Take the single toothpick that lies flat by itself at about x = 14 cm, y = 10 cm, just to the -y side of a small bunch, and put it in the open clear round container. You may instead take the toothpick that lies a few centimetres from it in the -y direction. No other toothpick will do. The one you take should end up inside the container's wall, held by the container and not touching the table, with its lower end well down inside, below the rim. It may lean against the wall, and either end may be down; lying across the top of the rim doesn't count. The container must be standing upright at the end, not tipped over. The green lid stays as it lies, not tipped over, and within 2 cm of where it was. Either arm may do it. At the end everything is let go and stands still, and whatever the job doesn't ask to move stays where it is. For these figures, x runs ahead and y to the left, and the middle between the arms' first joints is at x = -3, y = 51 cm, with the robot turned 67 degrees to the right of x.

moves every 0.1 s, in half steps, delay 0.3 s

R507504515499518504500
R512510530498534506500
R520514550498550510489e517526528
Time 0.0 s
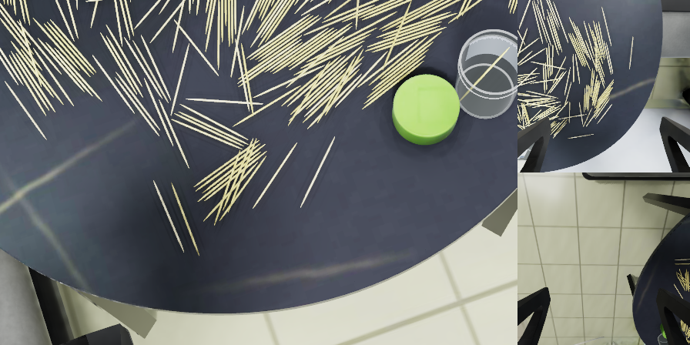C573 R471656255498600501465498594089e436599177 L436659338495600497407494463090e370569371

R527518559500562511489e521528536
R536516563501566509486
R533516566502566511493
R522524566505566515488e517536545
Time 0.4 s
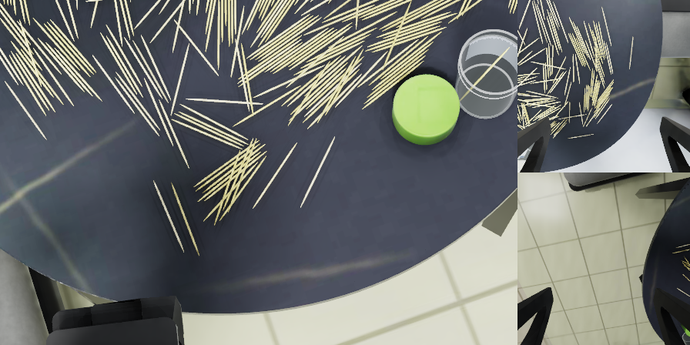C573 R473659262491600501494499600081e438604181 L436659338495600497407494463090e370569371

R522526566506566513492e519522541
R532524561506566507488
R532522568511566506493
R523528569512564509489e511530549
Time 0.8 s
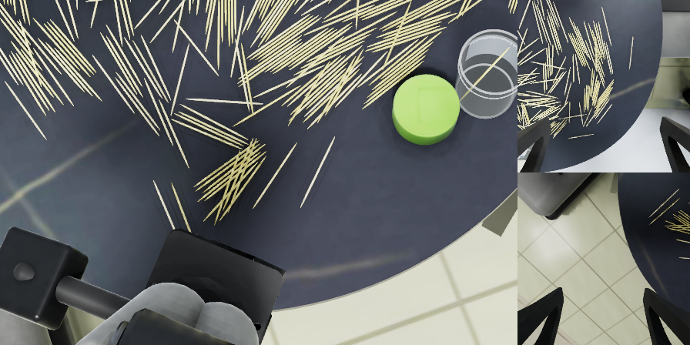C573 R479664273483598507542501591064e441613190 L436659338495600497407494463090e370569371

R521534568514564509493e513522552
R528530562512566507488
R531526565514566503492
R522534566514564503488
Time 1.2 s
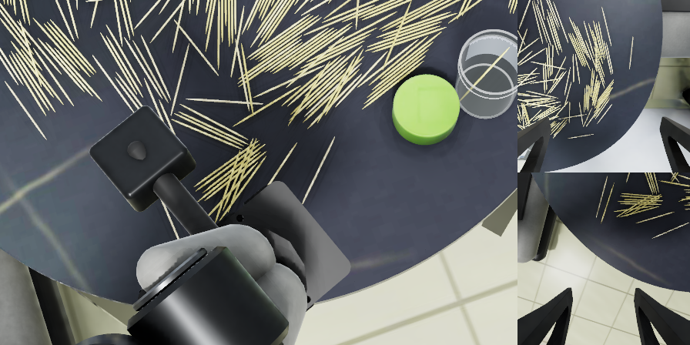C573 R484671285484597520580501560049e443619199 L436659338495600497407494463090e370569371

R512546564515564506493e476558574
R514546561516566504495e463562580
R514544559516566502500
R514550554515568499500
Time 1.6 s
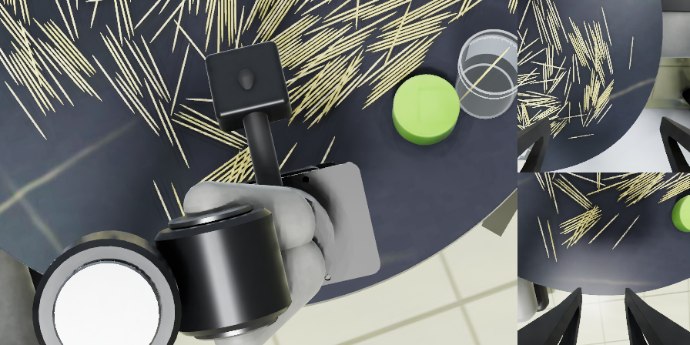C573 R492676296496594534599499515034e441628212 L436659338495600497407494463090e370569371

R516554549514568497500
R501550537511538500500
R493542523505512504500
R504520506
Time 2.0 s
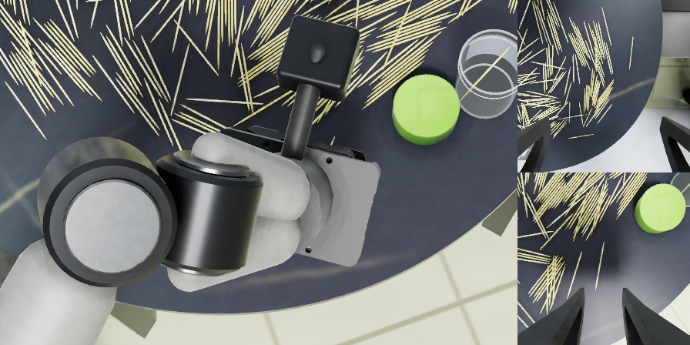C573 R496686306516590540594498467031e432640229 L436659338495600497407494463090e370569371

R506502502
R503496503
R503498503
R503496503
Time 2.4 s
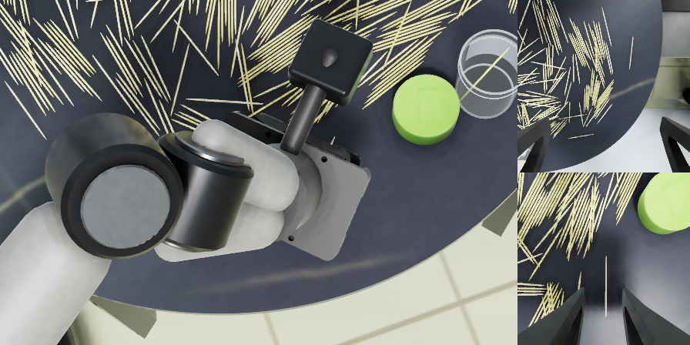C573 R495694309519590540590501456031e424645238 L436659338495600497407494463090e370569371

R503496503
R504498501
R504498501
hold
hold
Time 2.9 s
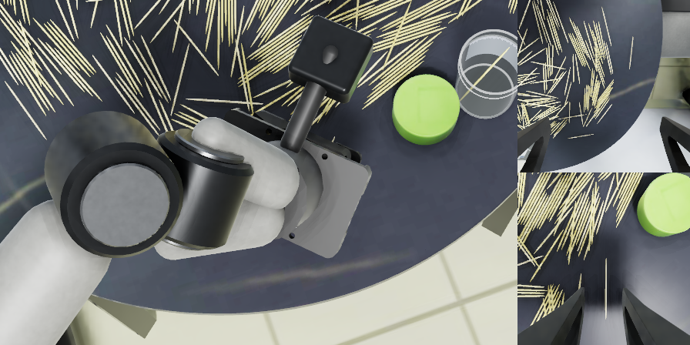C573 R495693310519589541590501456031e424645239 L436659338495600497407494463090e370569371

hold
R505514504500500500489
R509526510500500500489
R503528510501500503495
R495522507
R496514505
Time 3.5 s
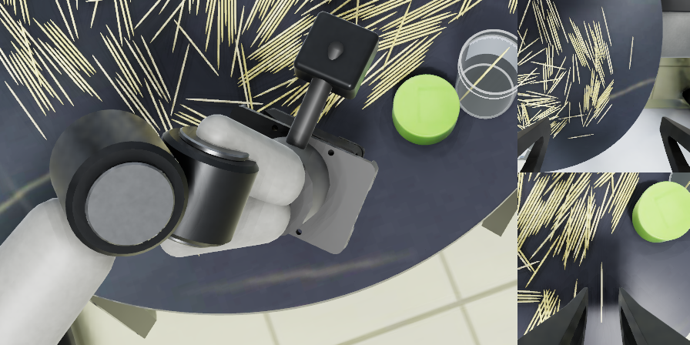C573 R497694311521589541590499456022e424645240 L436659338495600497407494463090e370569371

R494512504
R495510502
R496510500
R494510500
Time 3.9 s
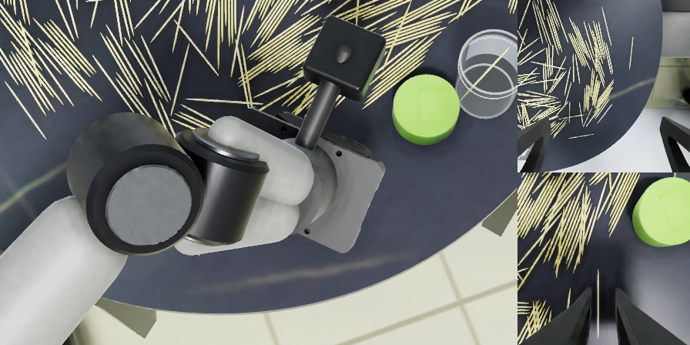C573 R498697312521589541590499456019e424645242 L436659338495600497407494463090e370569371

R493510502
R492510504
R493510502
R495508502
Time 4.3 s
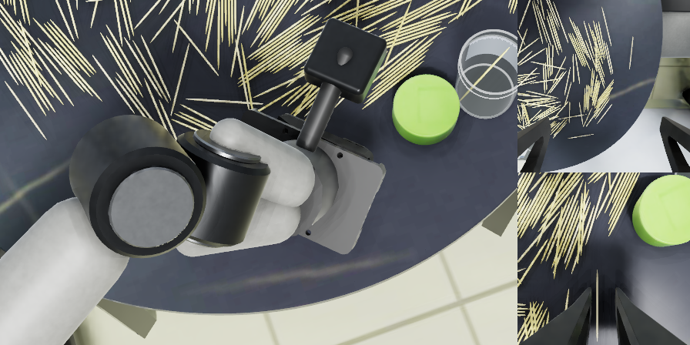C573 R498698311521589541590499456019e423645242 L436659338495600497407494463090e370569371

R495510502
R493510502
R492510499
R492510499
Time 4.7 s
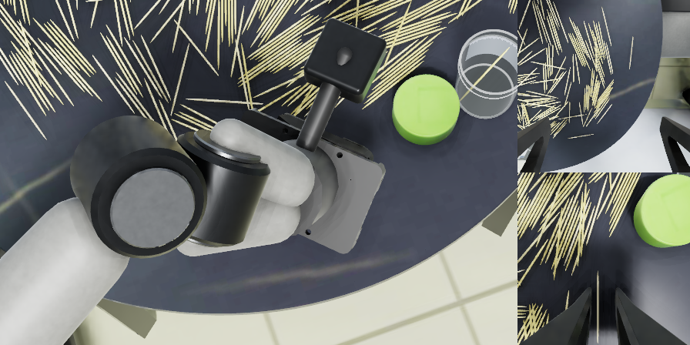C573 R498698312521589541590499456019e423645242 L436659338495600497407494463090e370569371

R492510499
R492508499
R492508499
R491508501
R491508501
R491508501
R491508501
R492510499
R492508499
R491508501
R491508501
R491506501
R492506499499500502495
R491506501499500502495
R494506500499500502495
R494506498499500502495
R494506498499500502495
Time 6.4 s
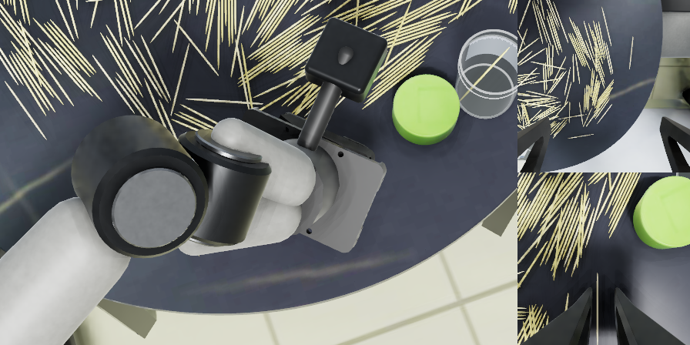C573 R498698312521589541590499456017e423645242 L436659338495600497407494463090e370569371

R494506498499500502495
R496504499499500502495
R496504499500500500495
R497502497
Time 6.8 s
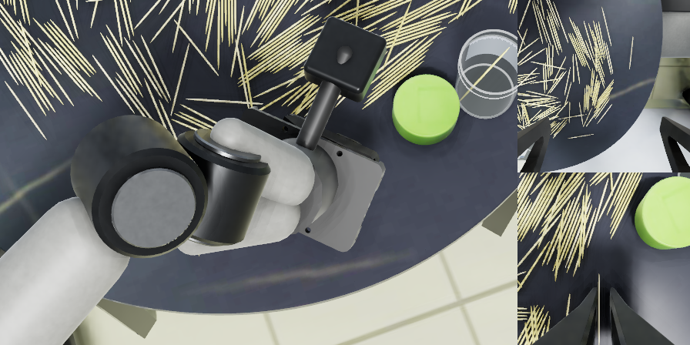C573 R498698312521588542590500456009e423645242 L436659338495600497407494463090e370569371

R497504497
R497504497
R498504495
R498504495
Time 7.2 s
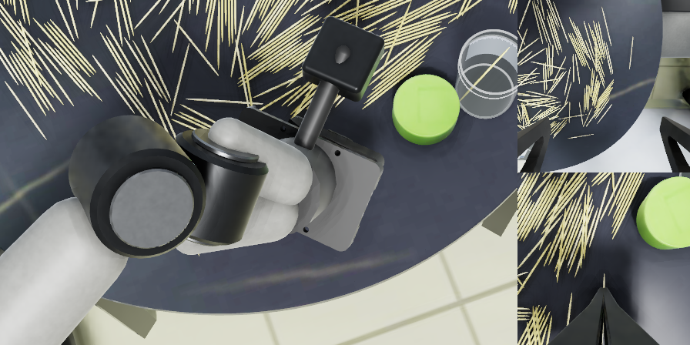C573 R498698312521588542590500456000e423645242 L436659338495600497407494463090e370569371

R497504497
R499494497
R499486497
R503474499
R507466505
R510466508
R517462513
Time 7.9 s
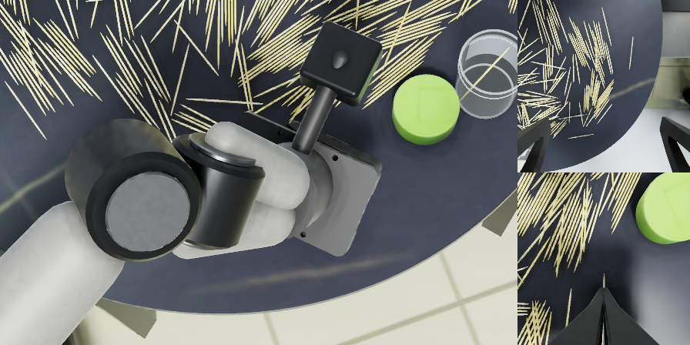C573 R497698311520589541590500456000e423645241 L436659338495600497407494463090e370569371

R517462513
R515468510
R509478510
R504486508
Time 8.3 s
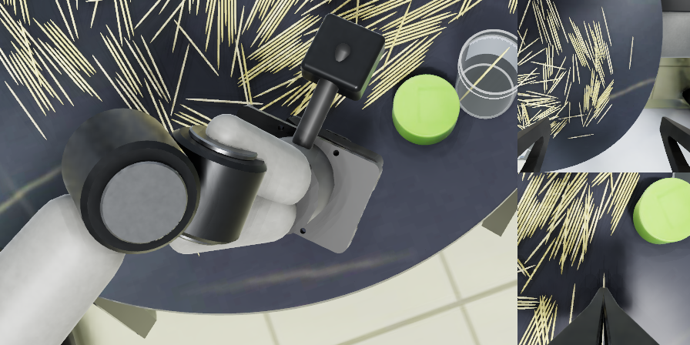C573 R497695311520589541590501455000e425644241 L436659338495600497407494463090e370569371

R504488508
R504488506
R504486506
R504488506
R504490506
R501496503
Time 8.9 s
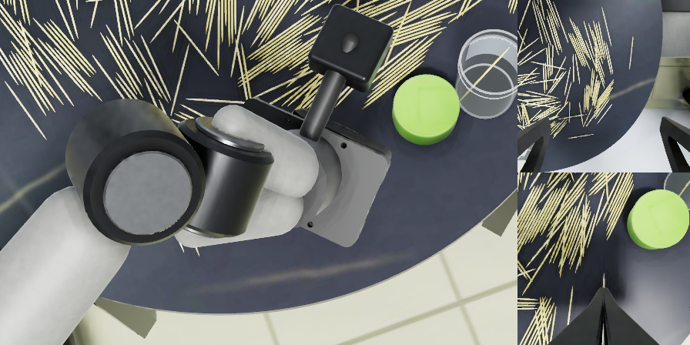C573 R498693312520589541590500456000e426644241 L436659338495600497407494463090e370569371

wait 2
R512478509508500495500
R523458513519500490500
R533450519526500488500
R537460516525500490500
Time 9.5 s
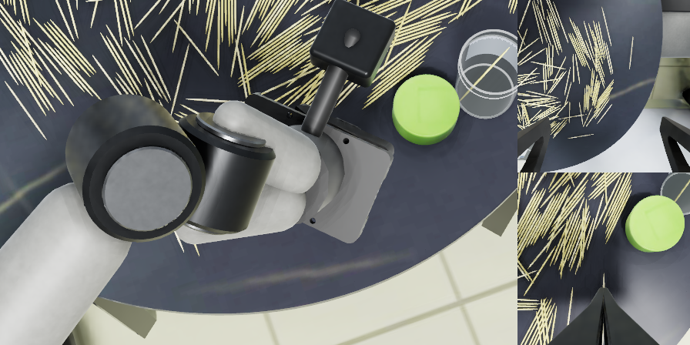C573 R499691312521588542590500456000e426644241 L436659338495600497407494463090e370569371

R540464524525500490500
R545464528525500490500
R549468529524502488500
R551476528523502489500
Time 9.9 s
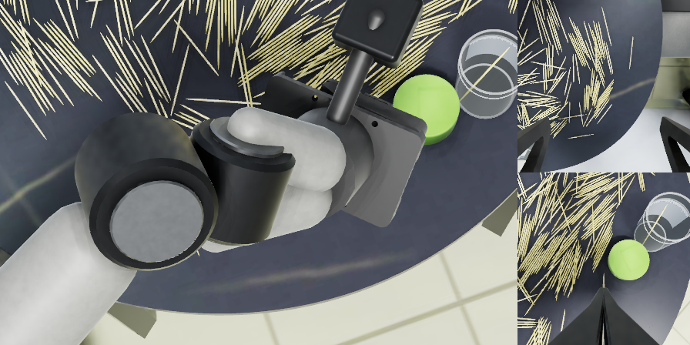C573 R506681316527579555590500457000e425644242 L436659338495600497407494463090e370569371

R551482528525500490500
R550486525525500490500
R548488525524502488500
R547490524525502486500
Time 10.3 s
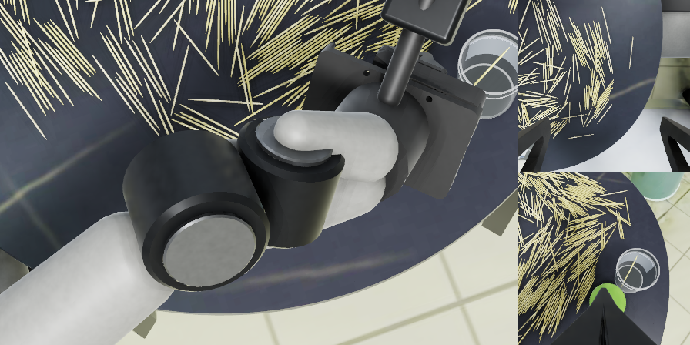C573 R516674323532566568590500457000e425643247 L436659338495600497407494463090e370569371

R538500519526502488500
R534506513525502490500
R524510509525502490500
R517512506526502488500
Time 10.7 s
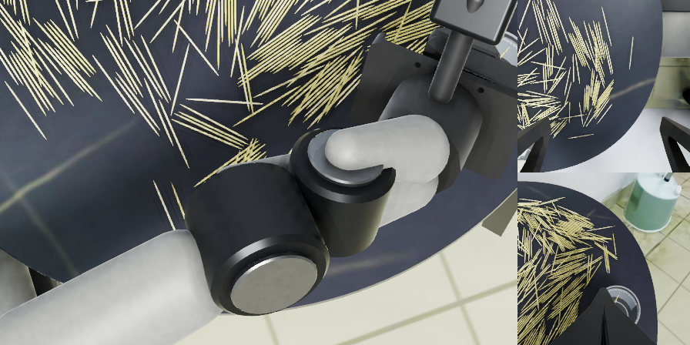C573 R525673328537550578591500457000e427642251 L436659338495600497407494463090e370569371

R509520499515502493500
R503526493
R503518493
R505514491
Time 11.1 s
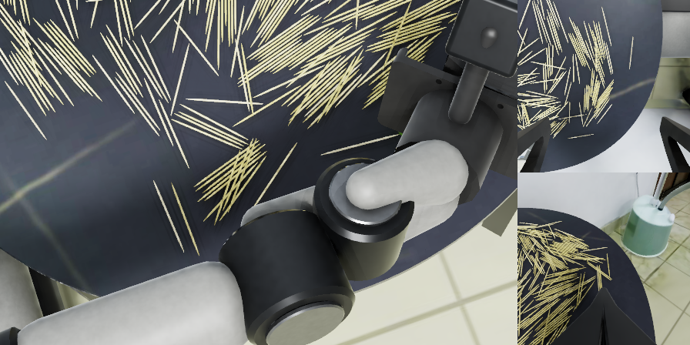C573 R529676330539535585591500458000e428641253 L436659338495600497407494463090e370569371

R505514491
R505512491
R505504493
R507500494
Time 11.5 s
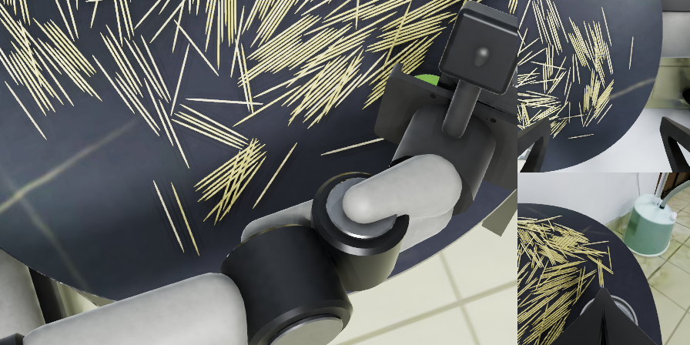C573 R529680330539534586591500458000e428641253 L436659338495600497407494463090e370569371

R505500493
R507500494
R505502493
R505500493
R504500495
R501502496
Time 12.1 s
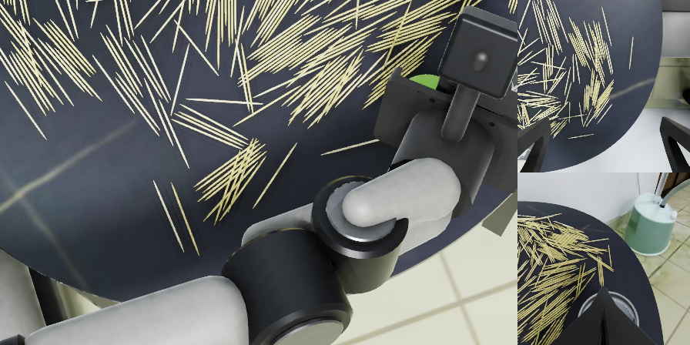C573 R529680329540533586591500458000e429640253 L436659338495600497407494463090e370569371

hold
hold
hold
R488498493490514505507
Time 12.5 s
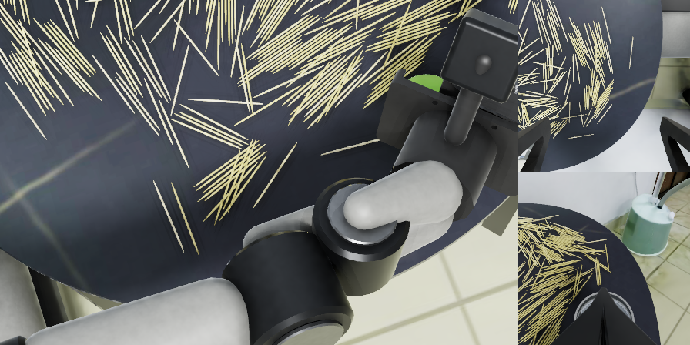C573 R529680329541533585590500457000e428641253 L436659338495600497407494463090e370569371

R475492486479526509507
R448500485471538521512
R438510477468548529510
R435514474468552533513
R440518473470552536509
R445522475475552538513
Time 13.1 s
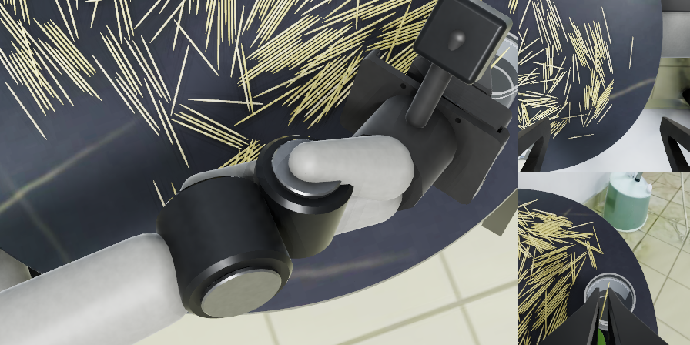C573 R524679324554550568578499438009e419644256 L436659338495600497407494463090e370569371

R446524480479552539509
R450538485482550542508
R454546491488550544500e524442567
R473540492494532528500e524470528
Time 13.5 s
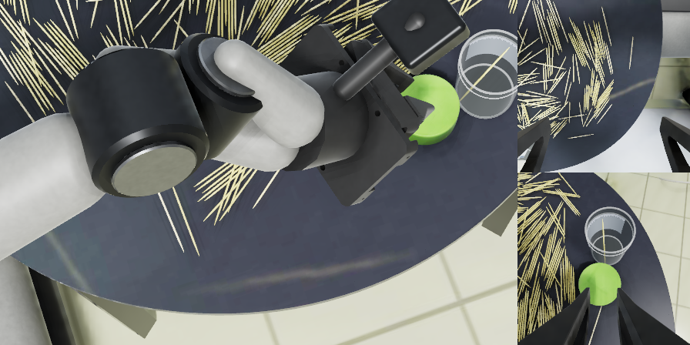C573 R512683317558575532549499413024e412641268 L436659338495600497407494463090e370569371

R486530503499506508500
R499512504
R497506501
hold
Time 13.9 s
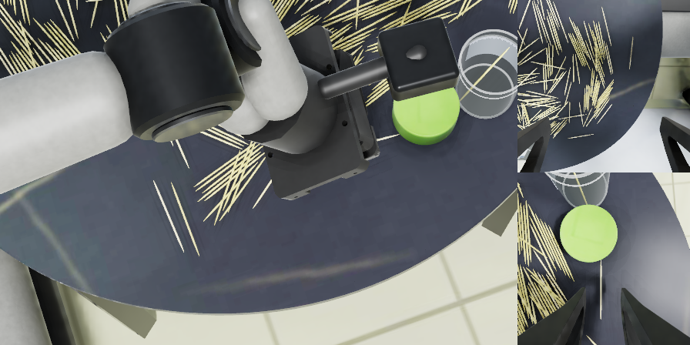C573 R504692315544589511524500403029e413633278 L436659338495600497407494463090e370569371

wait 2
R500498504
R505508504500500500491
R507518505499502502491
R507518503499502502495
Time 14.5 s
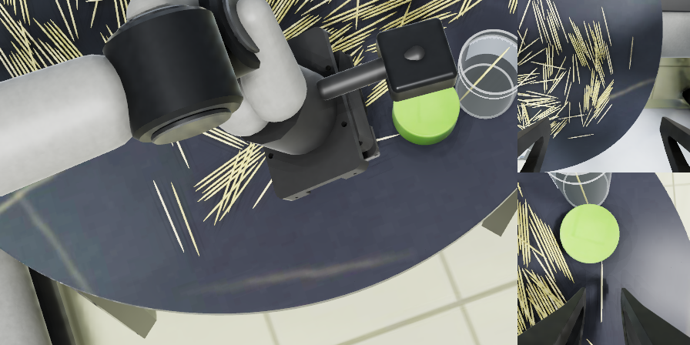C573 R504693315545589511525499403029e414633278 L436659338495600497407494463090e370569371

R511506504
R511500504
R506502502
hold
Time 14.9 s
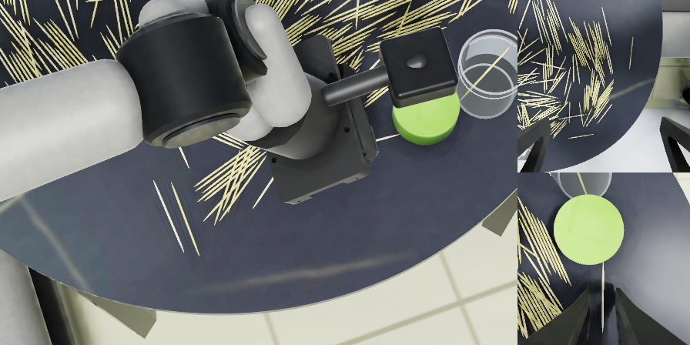C573 R504698315543590510525499403020e415633278 L436659338495600497407494463090e370569371

R504500500e505504491
Re505506491
R504502495
R501506496
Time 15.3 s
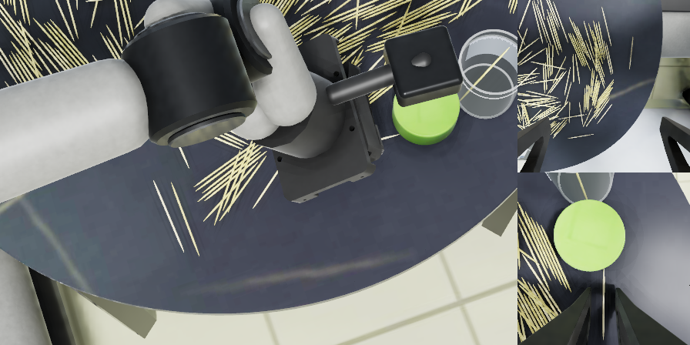C573 R505698316544589511524500403020e416632278 L436659338495600497407494463090e370569371

R501506498
R501506496
R500506496
R500506496
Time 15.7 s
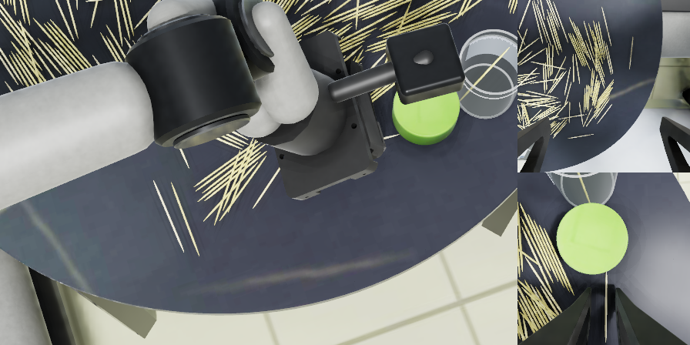C573 R506698316544589511525500403020e417633277 L436659338495600497407494463090e370569371

R499506497
R500506496
R500506496
R499504497
R499506497
R499504497
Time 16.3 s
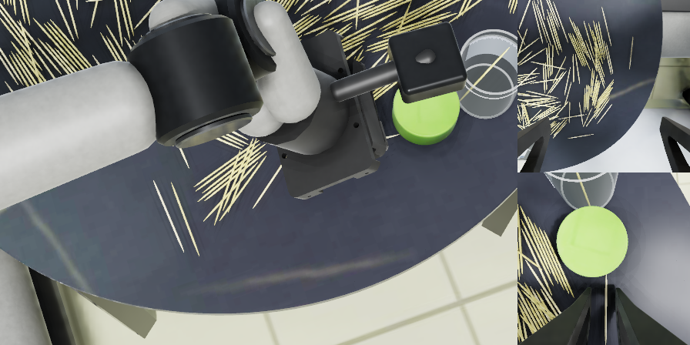C573 R506698316544589511525500403020e417632277 L436659338495600497407494463090e370569371

R499504497
R500500500
R500500500
hold
R498502499
R498502499
R498504499
R498506499
R498506499
R498504499
R498506499
R498506499
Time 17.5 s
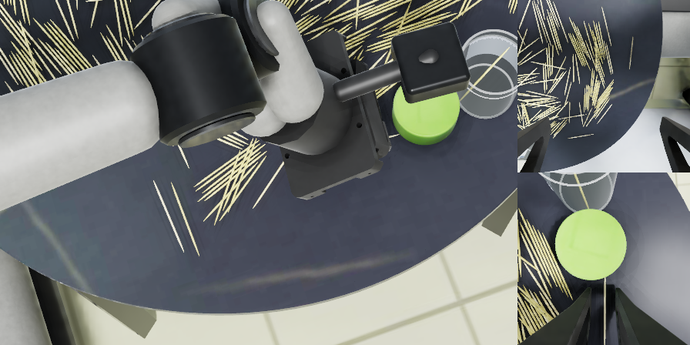C573 R507698316544589510524499403020e418632277 L436659338495600497407494463090e370569371

R498506499
R498506499
R496506499
R496506499
R496506499
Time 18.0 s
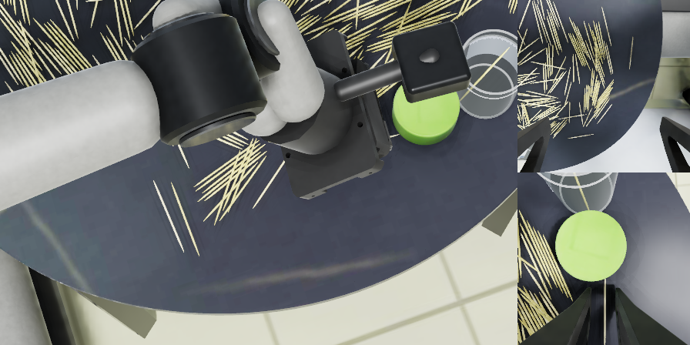C573 R507698316545589510524499403020e418632277 L436659338495600497407494463090e370569371

R496504499
R496504499
R496506499
R496504499
R496504499
R496504499
R496504499
R496506499
R496508499
R496508499
R496510499
R496510499
R497510497
R495510496
R495510496
R494510498
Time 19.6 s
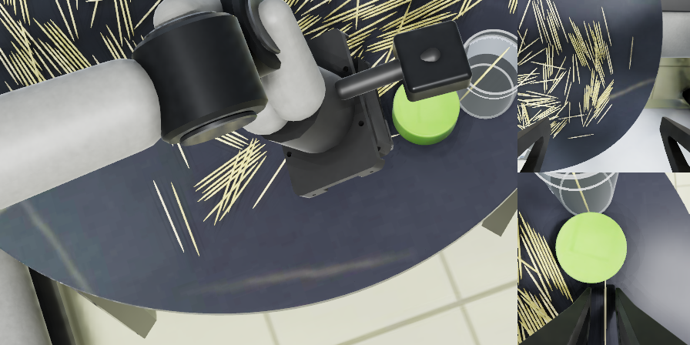C573 R507698317545589510524499403020e418632278 L436659338495600497407494463090e370569371

R495510496
R495510496
R495510496
R495510496
R495510496
R495510496
R495510496
R494510498
R495510496500500500495
R495510496500500500495
R495510496499500502495
R496510494499500502495
R494510493499500502495
R495510492497500501495
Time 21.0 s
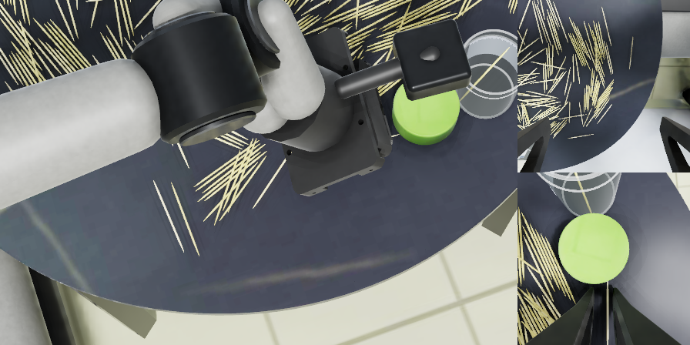C573 R507698317545588511524500403015e418632278 L436659338495600497407494463090e370569371

R495510492497500501495
R495510490497500501495
R495510490
R494508487
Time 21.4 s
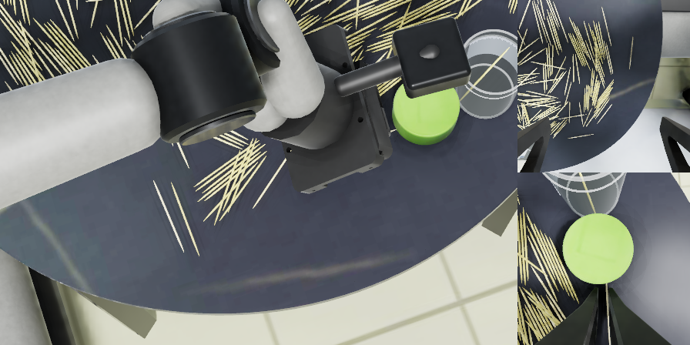C573 R507698318545588512524501403006e418632278 L436659338495600497407494463090e370569371

R493508489
R495508490
R495508490
R495508490
R493500489
R492492488
R490482492
R494472498
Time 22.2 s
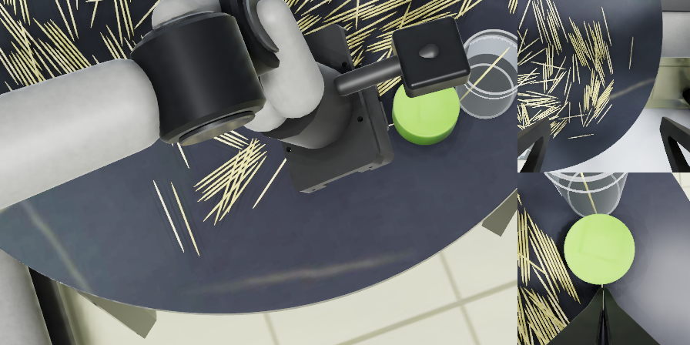C573 R507698318545588512524501403000e417632277 L436659338495600497407494463090e370569371

R499472502
R509466505
R509464505
R511464506
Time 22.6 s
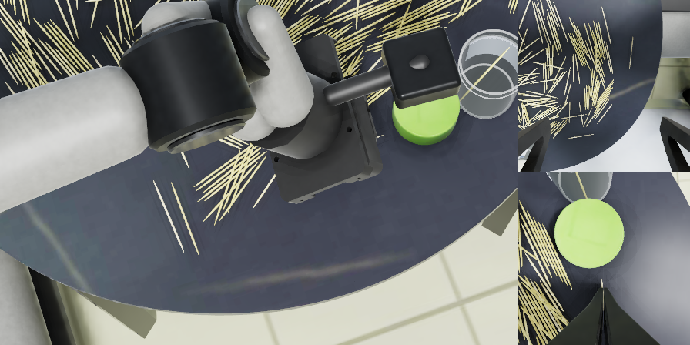C573 R505697316544589511524500403000e416633277 L436659338495600497407494463090e370569371

R512470509
R508478507
R508480507
R508480507
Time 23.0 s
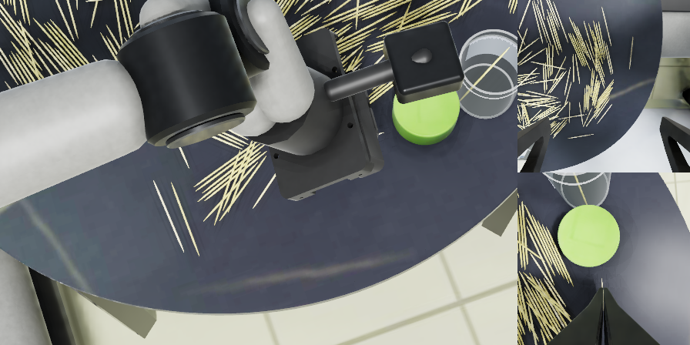C573 R505694315543590511524500403000e415633277 L436659338495600497407494463090e370569371

R508480507
R508480507
R509484505
R506490502
R502496501
hold
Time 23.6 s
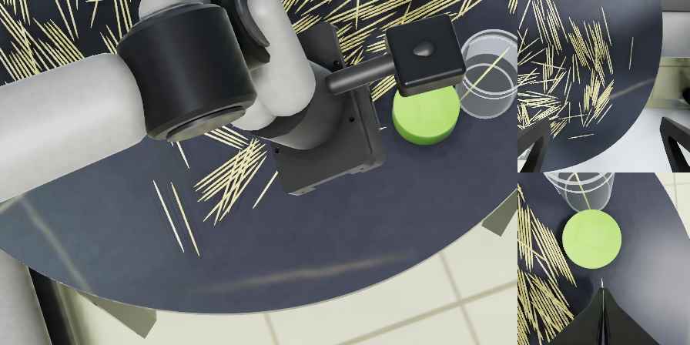C573 R505693316544589511524500403000e416633278 L436659338495600497407494463090e370569371

hold
R506482502504500491500
R513466505506500483500
R519464507507500481500
R518476504504500482500
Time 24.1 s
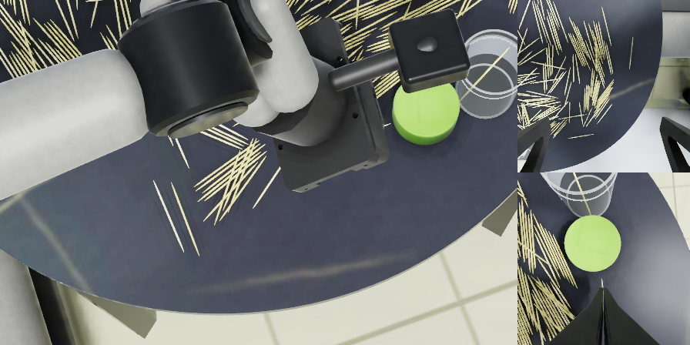C573 R506691316545589511524500403000e416633278 L436659338495600497407494463090e370569371

R521476508505498481500
R528472511506498479500
R530476511506500479500
R531474514508498479500
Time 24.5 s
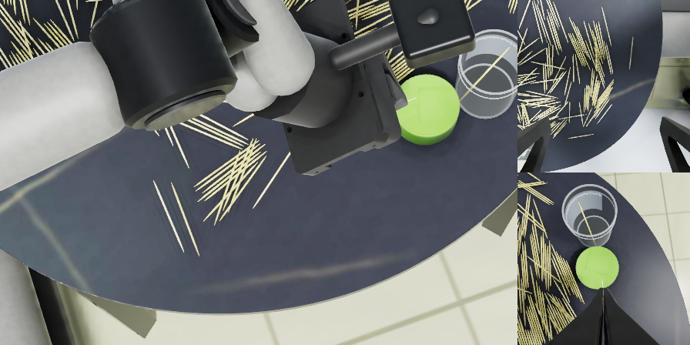C573 R511682318557581514524500403000e414634277 L436659338495600497407494463090e370569371

R532476516508498479500
R534480517506498479500
R534486517506498479500
R534492511505498481500
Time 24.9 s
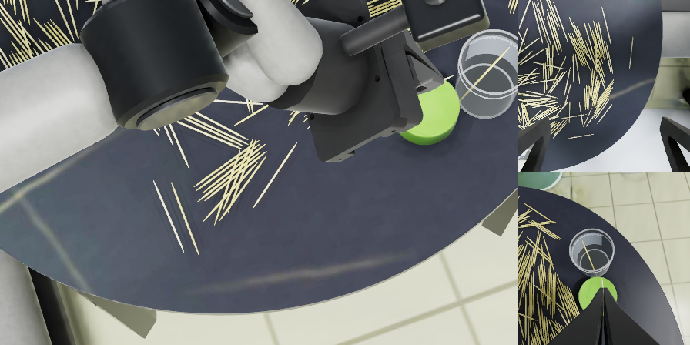C573 R517676320568571517524500403000e413635275 L436659338495600497407494463090e370569371

R531500509505498481500
R529500513506498479500
R526506512507498481500
R524510509507498481500
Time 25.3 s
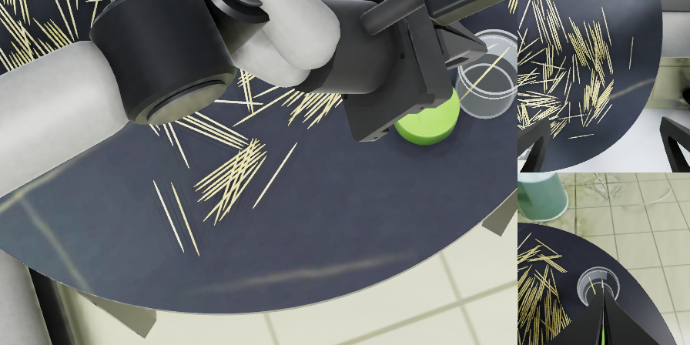C573 R524672323578559520524500403000e415635275 L436659338495600497407494463090e370569371

R521512508505496481500
R516514508505496481500
R510516502505498481500
R506518500505498481500
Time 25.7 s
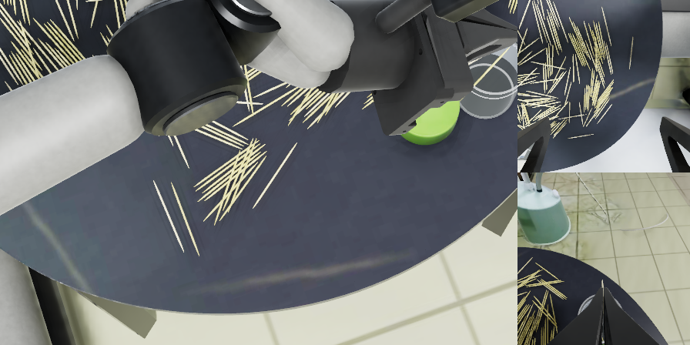C573 R530672325586546522525500403000e417635274 L436659338495600497407494463090e370569371

R499526497502500488500
R495532496
R496528494
R498522493
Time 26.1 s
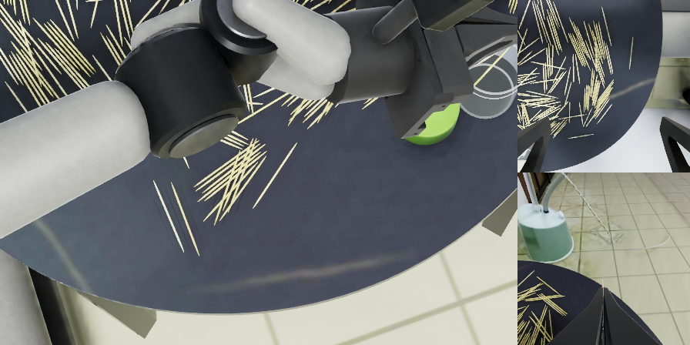C573 R532674327591533525526500404000e419636272 L436659338495600497407494463090e370569371

R498518493
R500516494
R500510494
R500506494
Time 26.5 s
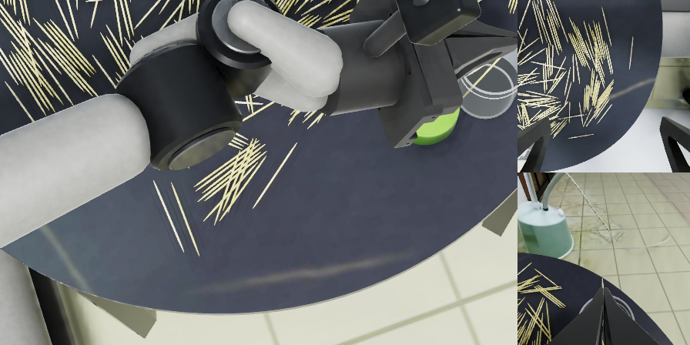C573 R531679327591532525527500404000e420636272 L436659338495600497407494463090e370569371

R500504496
R500504496
R500504494
R500504496
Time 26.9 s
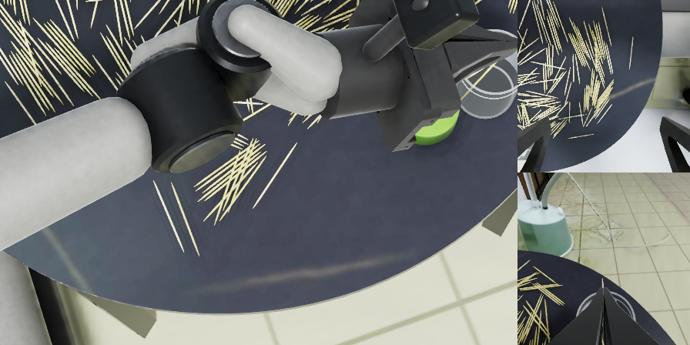C573 R531680327591533525526500404000e420636271 L436659338495600497407494463090e370569371

R501504498
hold
hold
hold
hold
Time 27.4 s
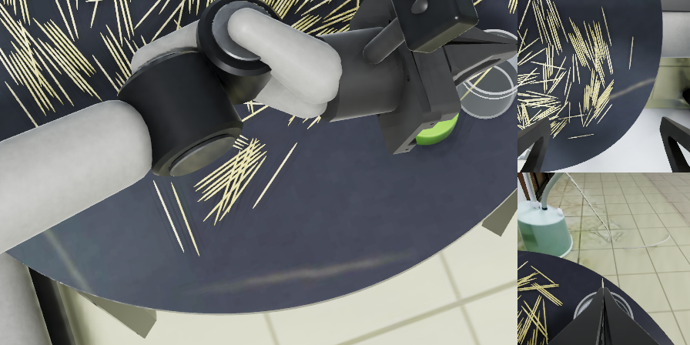C573 R531680326591532525526500404000e420636271 L436659338495600497407494463090e370569371

R500498500500500500514
R500500500500500500514
R500502500500498500510
hold
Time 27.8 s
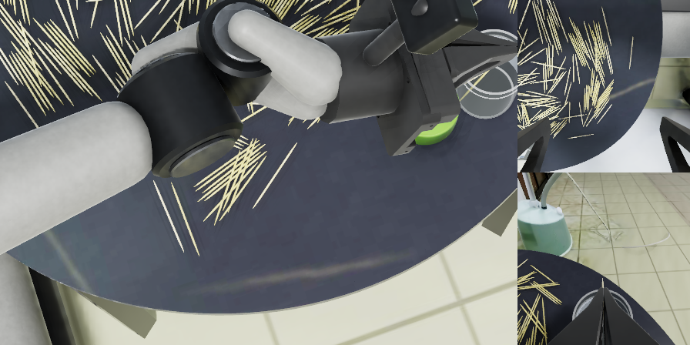C573 R531681326591532525526500404002e420636271 L436659338495600497407494463090e370569371

hold
hold
R499486502502500501532
R499474502502500501532
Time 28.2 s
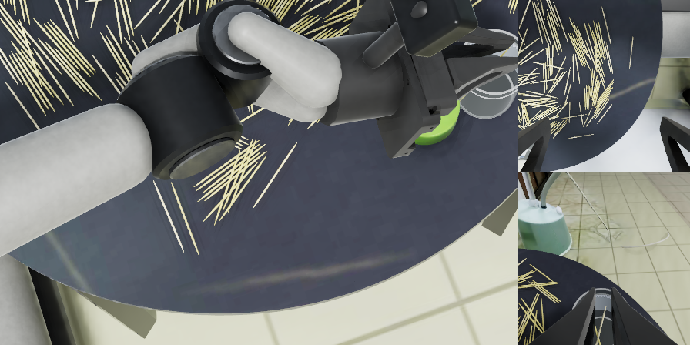C573 R531681326591532525526500404013e420636271 L436659338495600497407494463090e370569371

R494470504500498500540
R487482501499498502540
R484486496499500502536
R484486496499500504518
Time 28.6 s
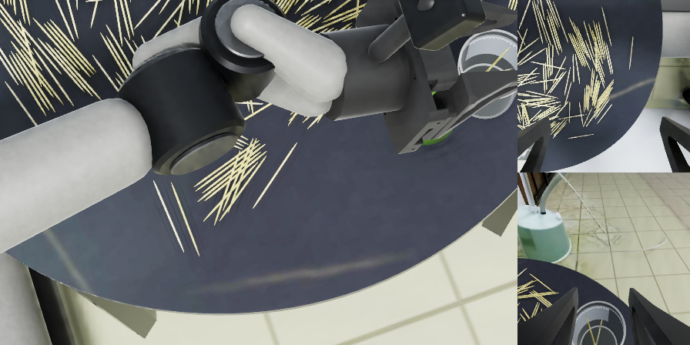C573 R532676326592531524526500403048e419637271 L436659338495600497407494463090e370569371

R485486499499498504506
R484484496
R478488496
R474490495
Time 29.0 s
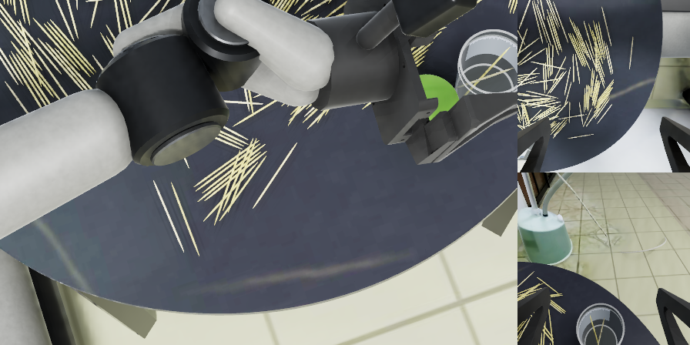C573 R530671325592532524526500403089e415638271 L436659338495600497407494463090e370569371

R476492495
R486498497
R494506500
R496508499
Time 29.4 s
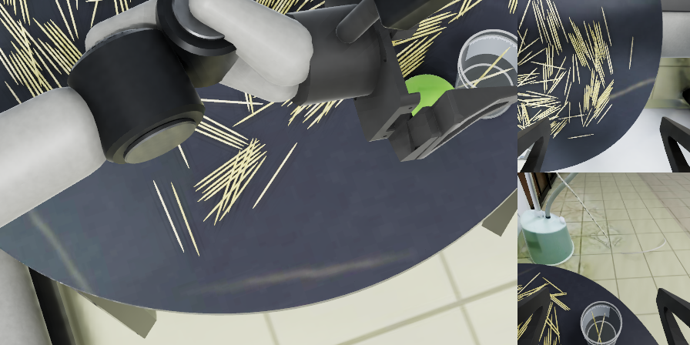C573 R527666324592531525526500403089e411640270 L436659338495600497407494463090e370569371

R496506499
R496506499
R496506499
R497504501
hold
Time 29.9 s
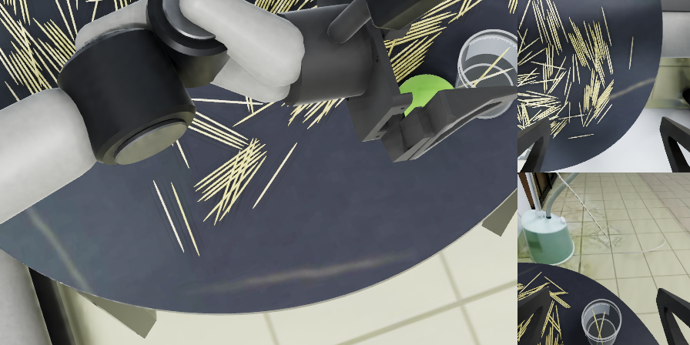C573 R526666324591532525526500404089e410641269 L436659338495600497407494463090e370569371

hold
hold
hold
hold
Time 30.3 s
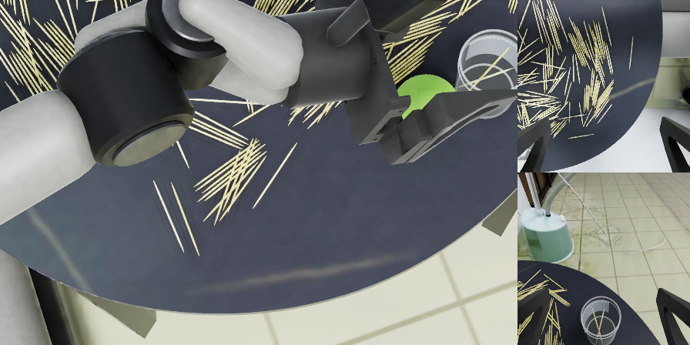C573 R525667324591532525526500403089e410641269 L436659338495600497407494463090e370569371

hold
hold
hold
hold
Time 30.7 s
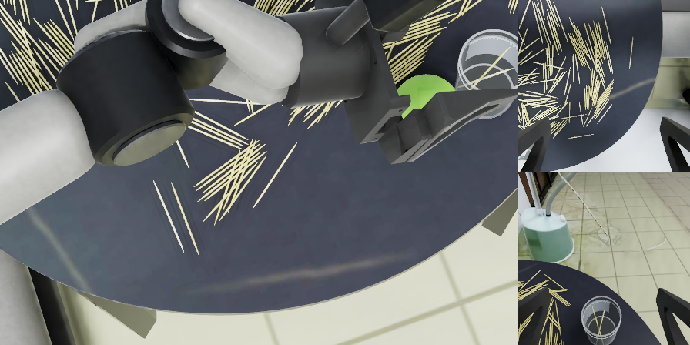C573 R525667324591532525526500404089e410641269 L436659338495600497407494463090e370569371

hold
hold
hold
hold
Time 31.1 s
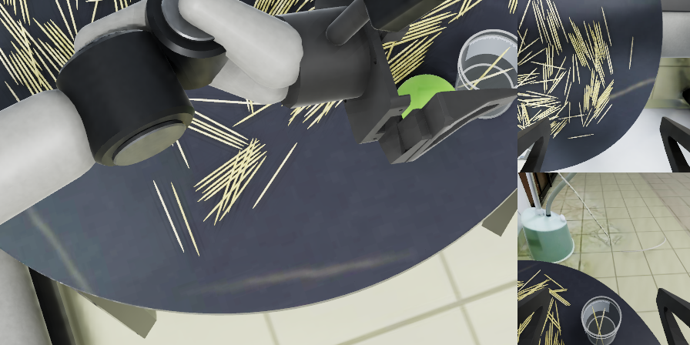C573 R525666324591532525526500404089e410641269 L436659338495600497407494463090e370569371

done
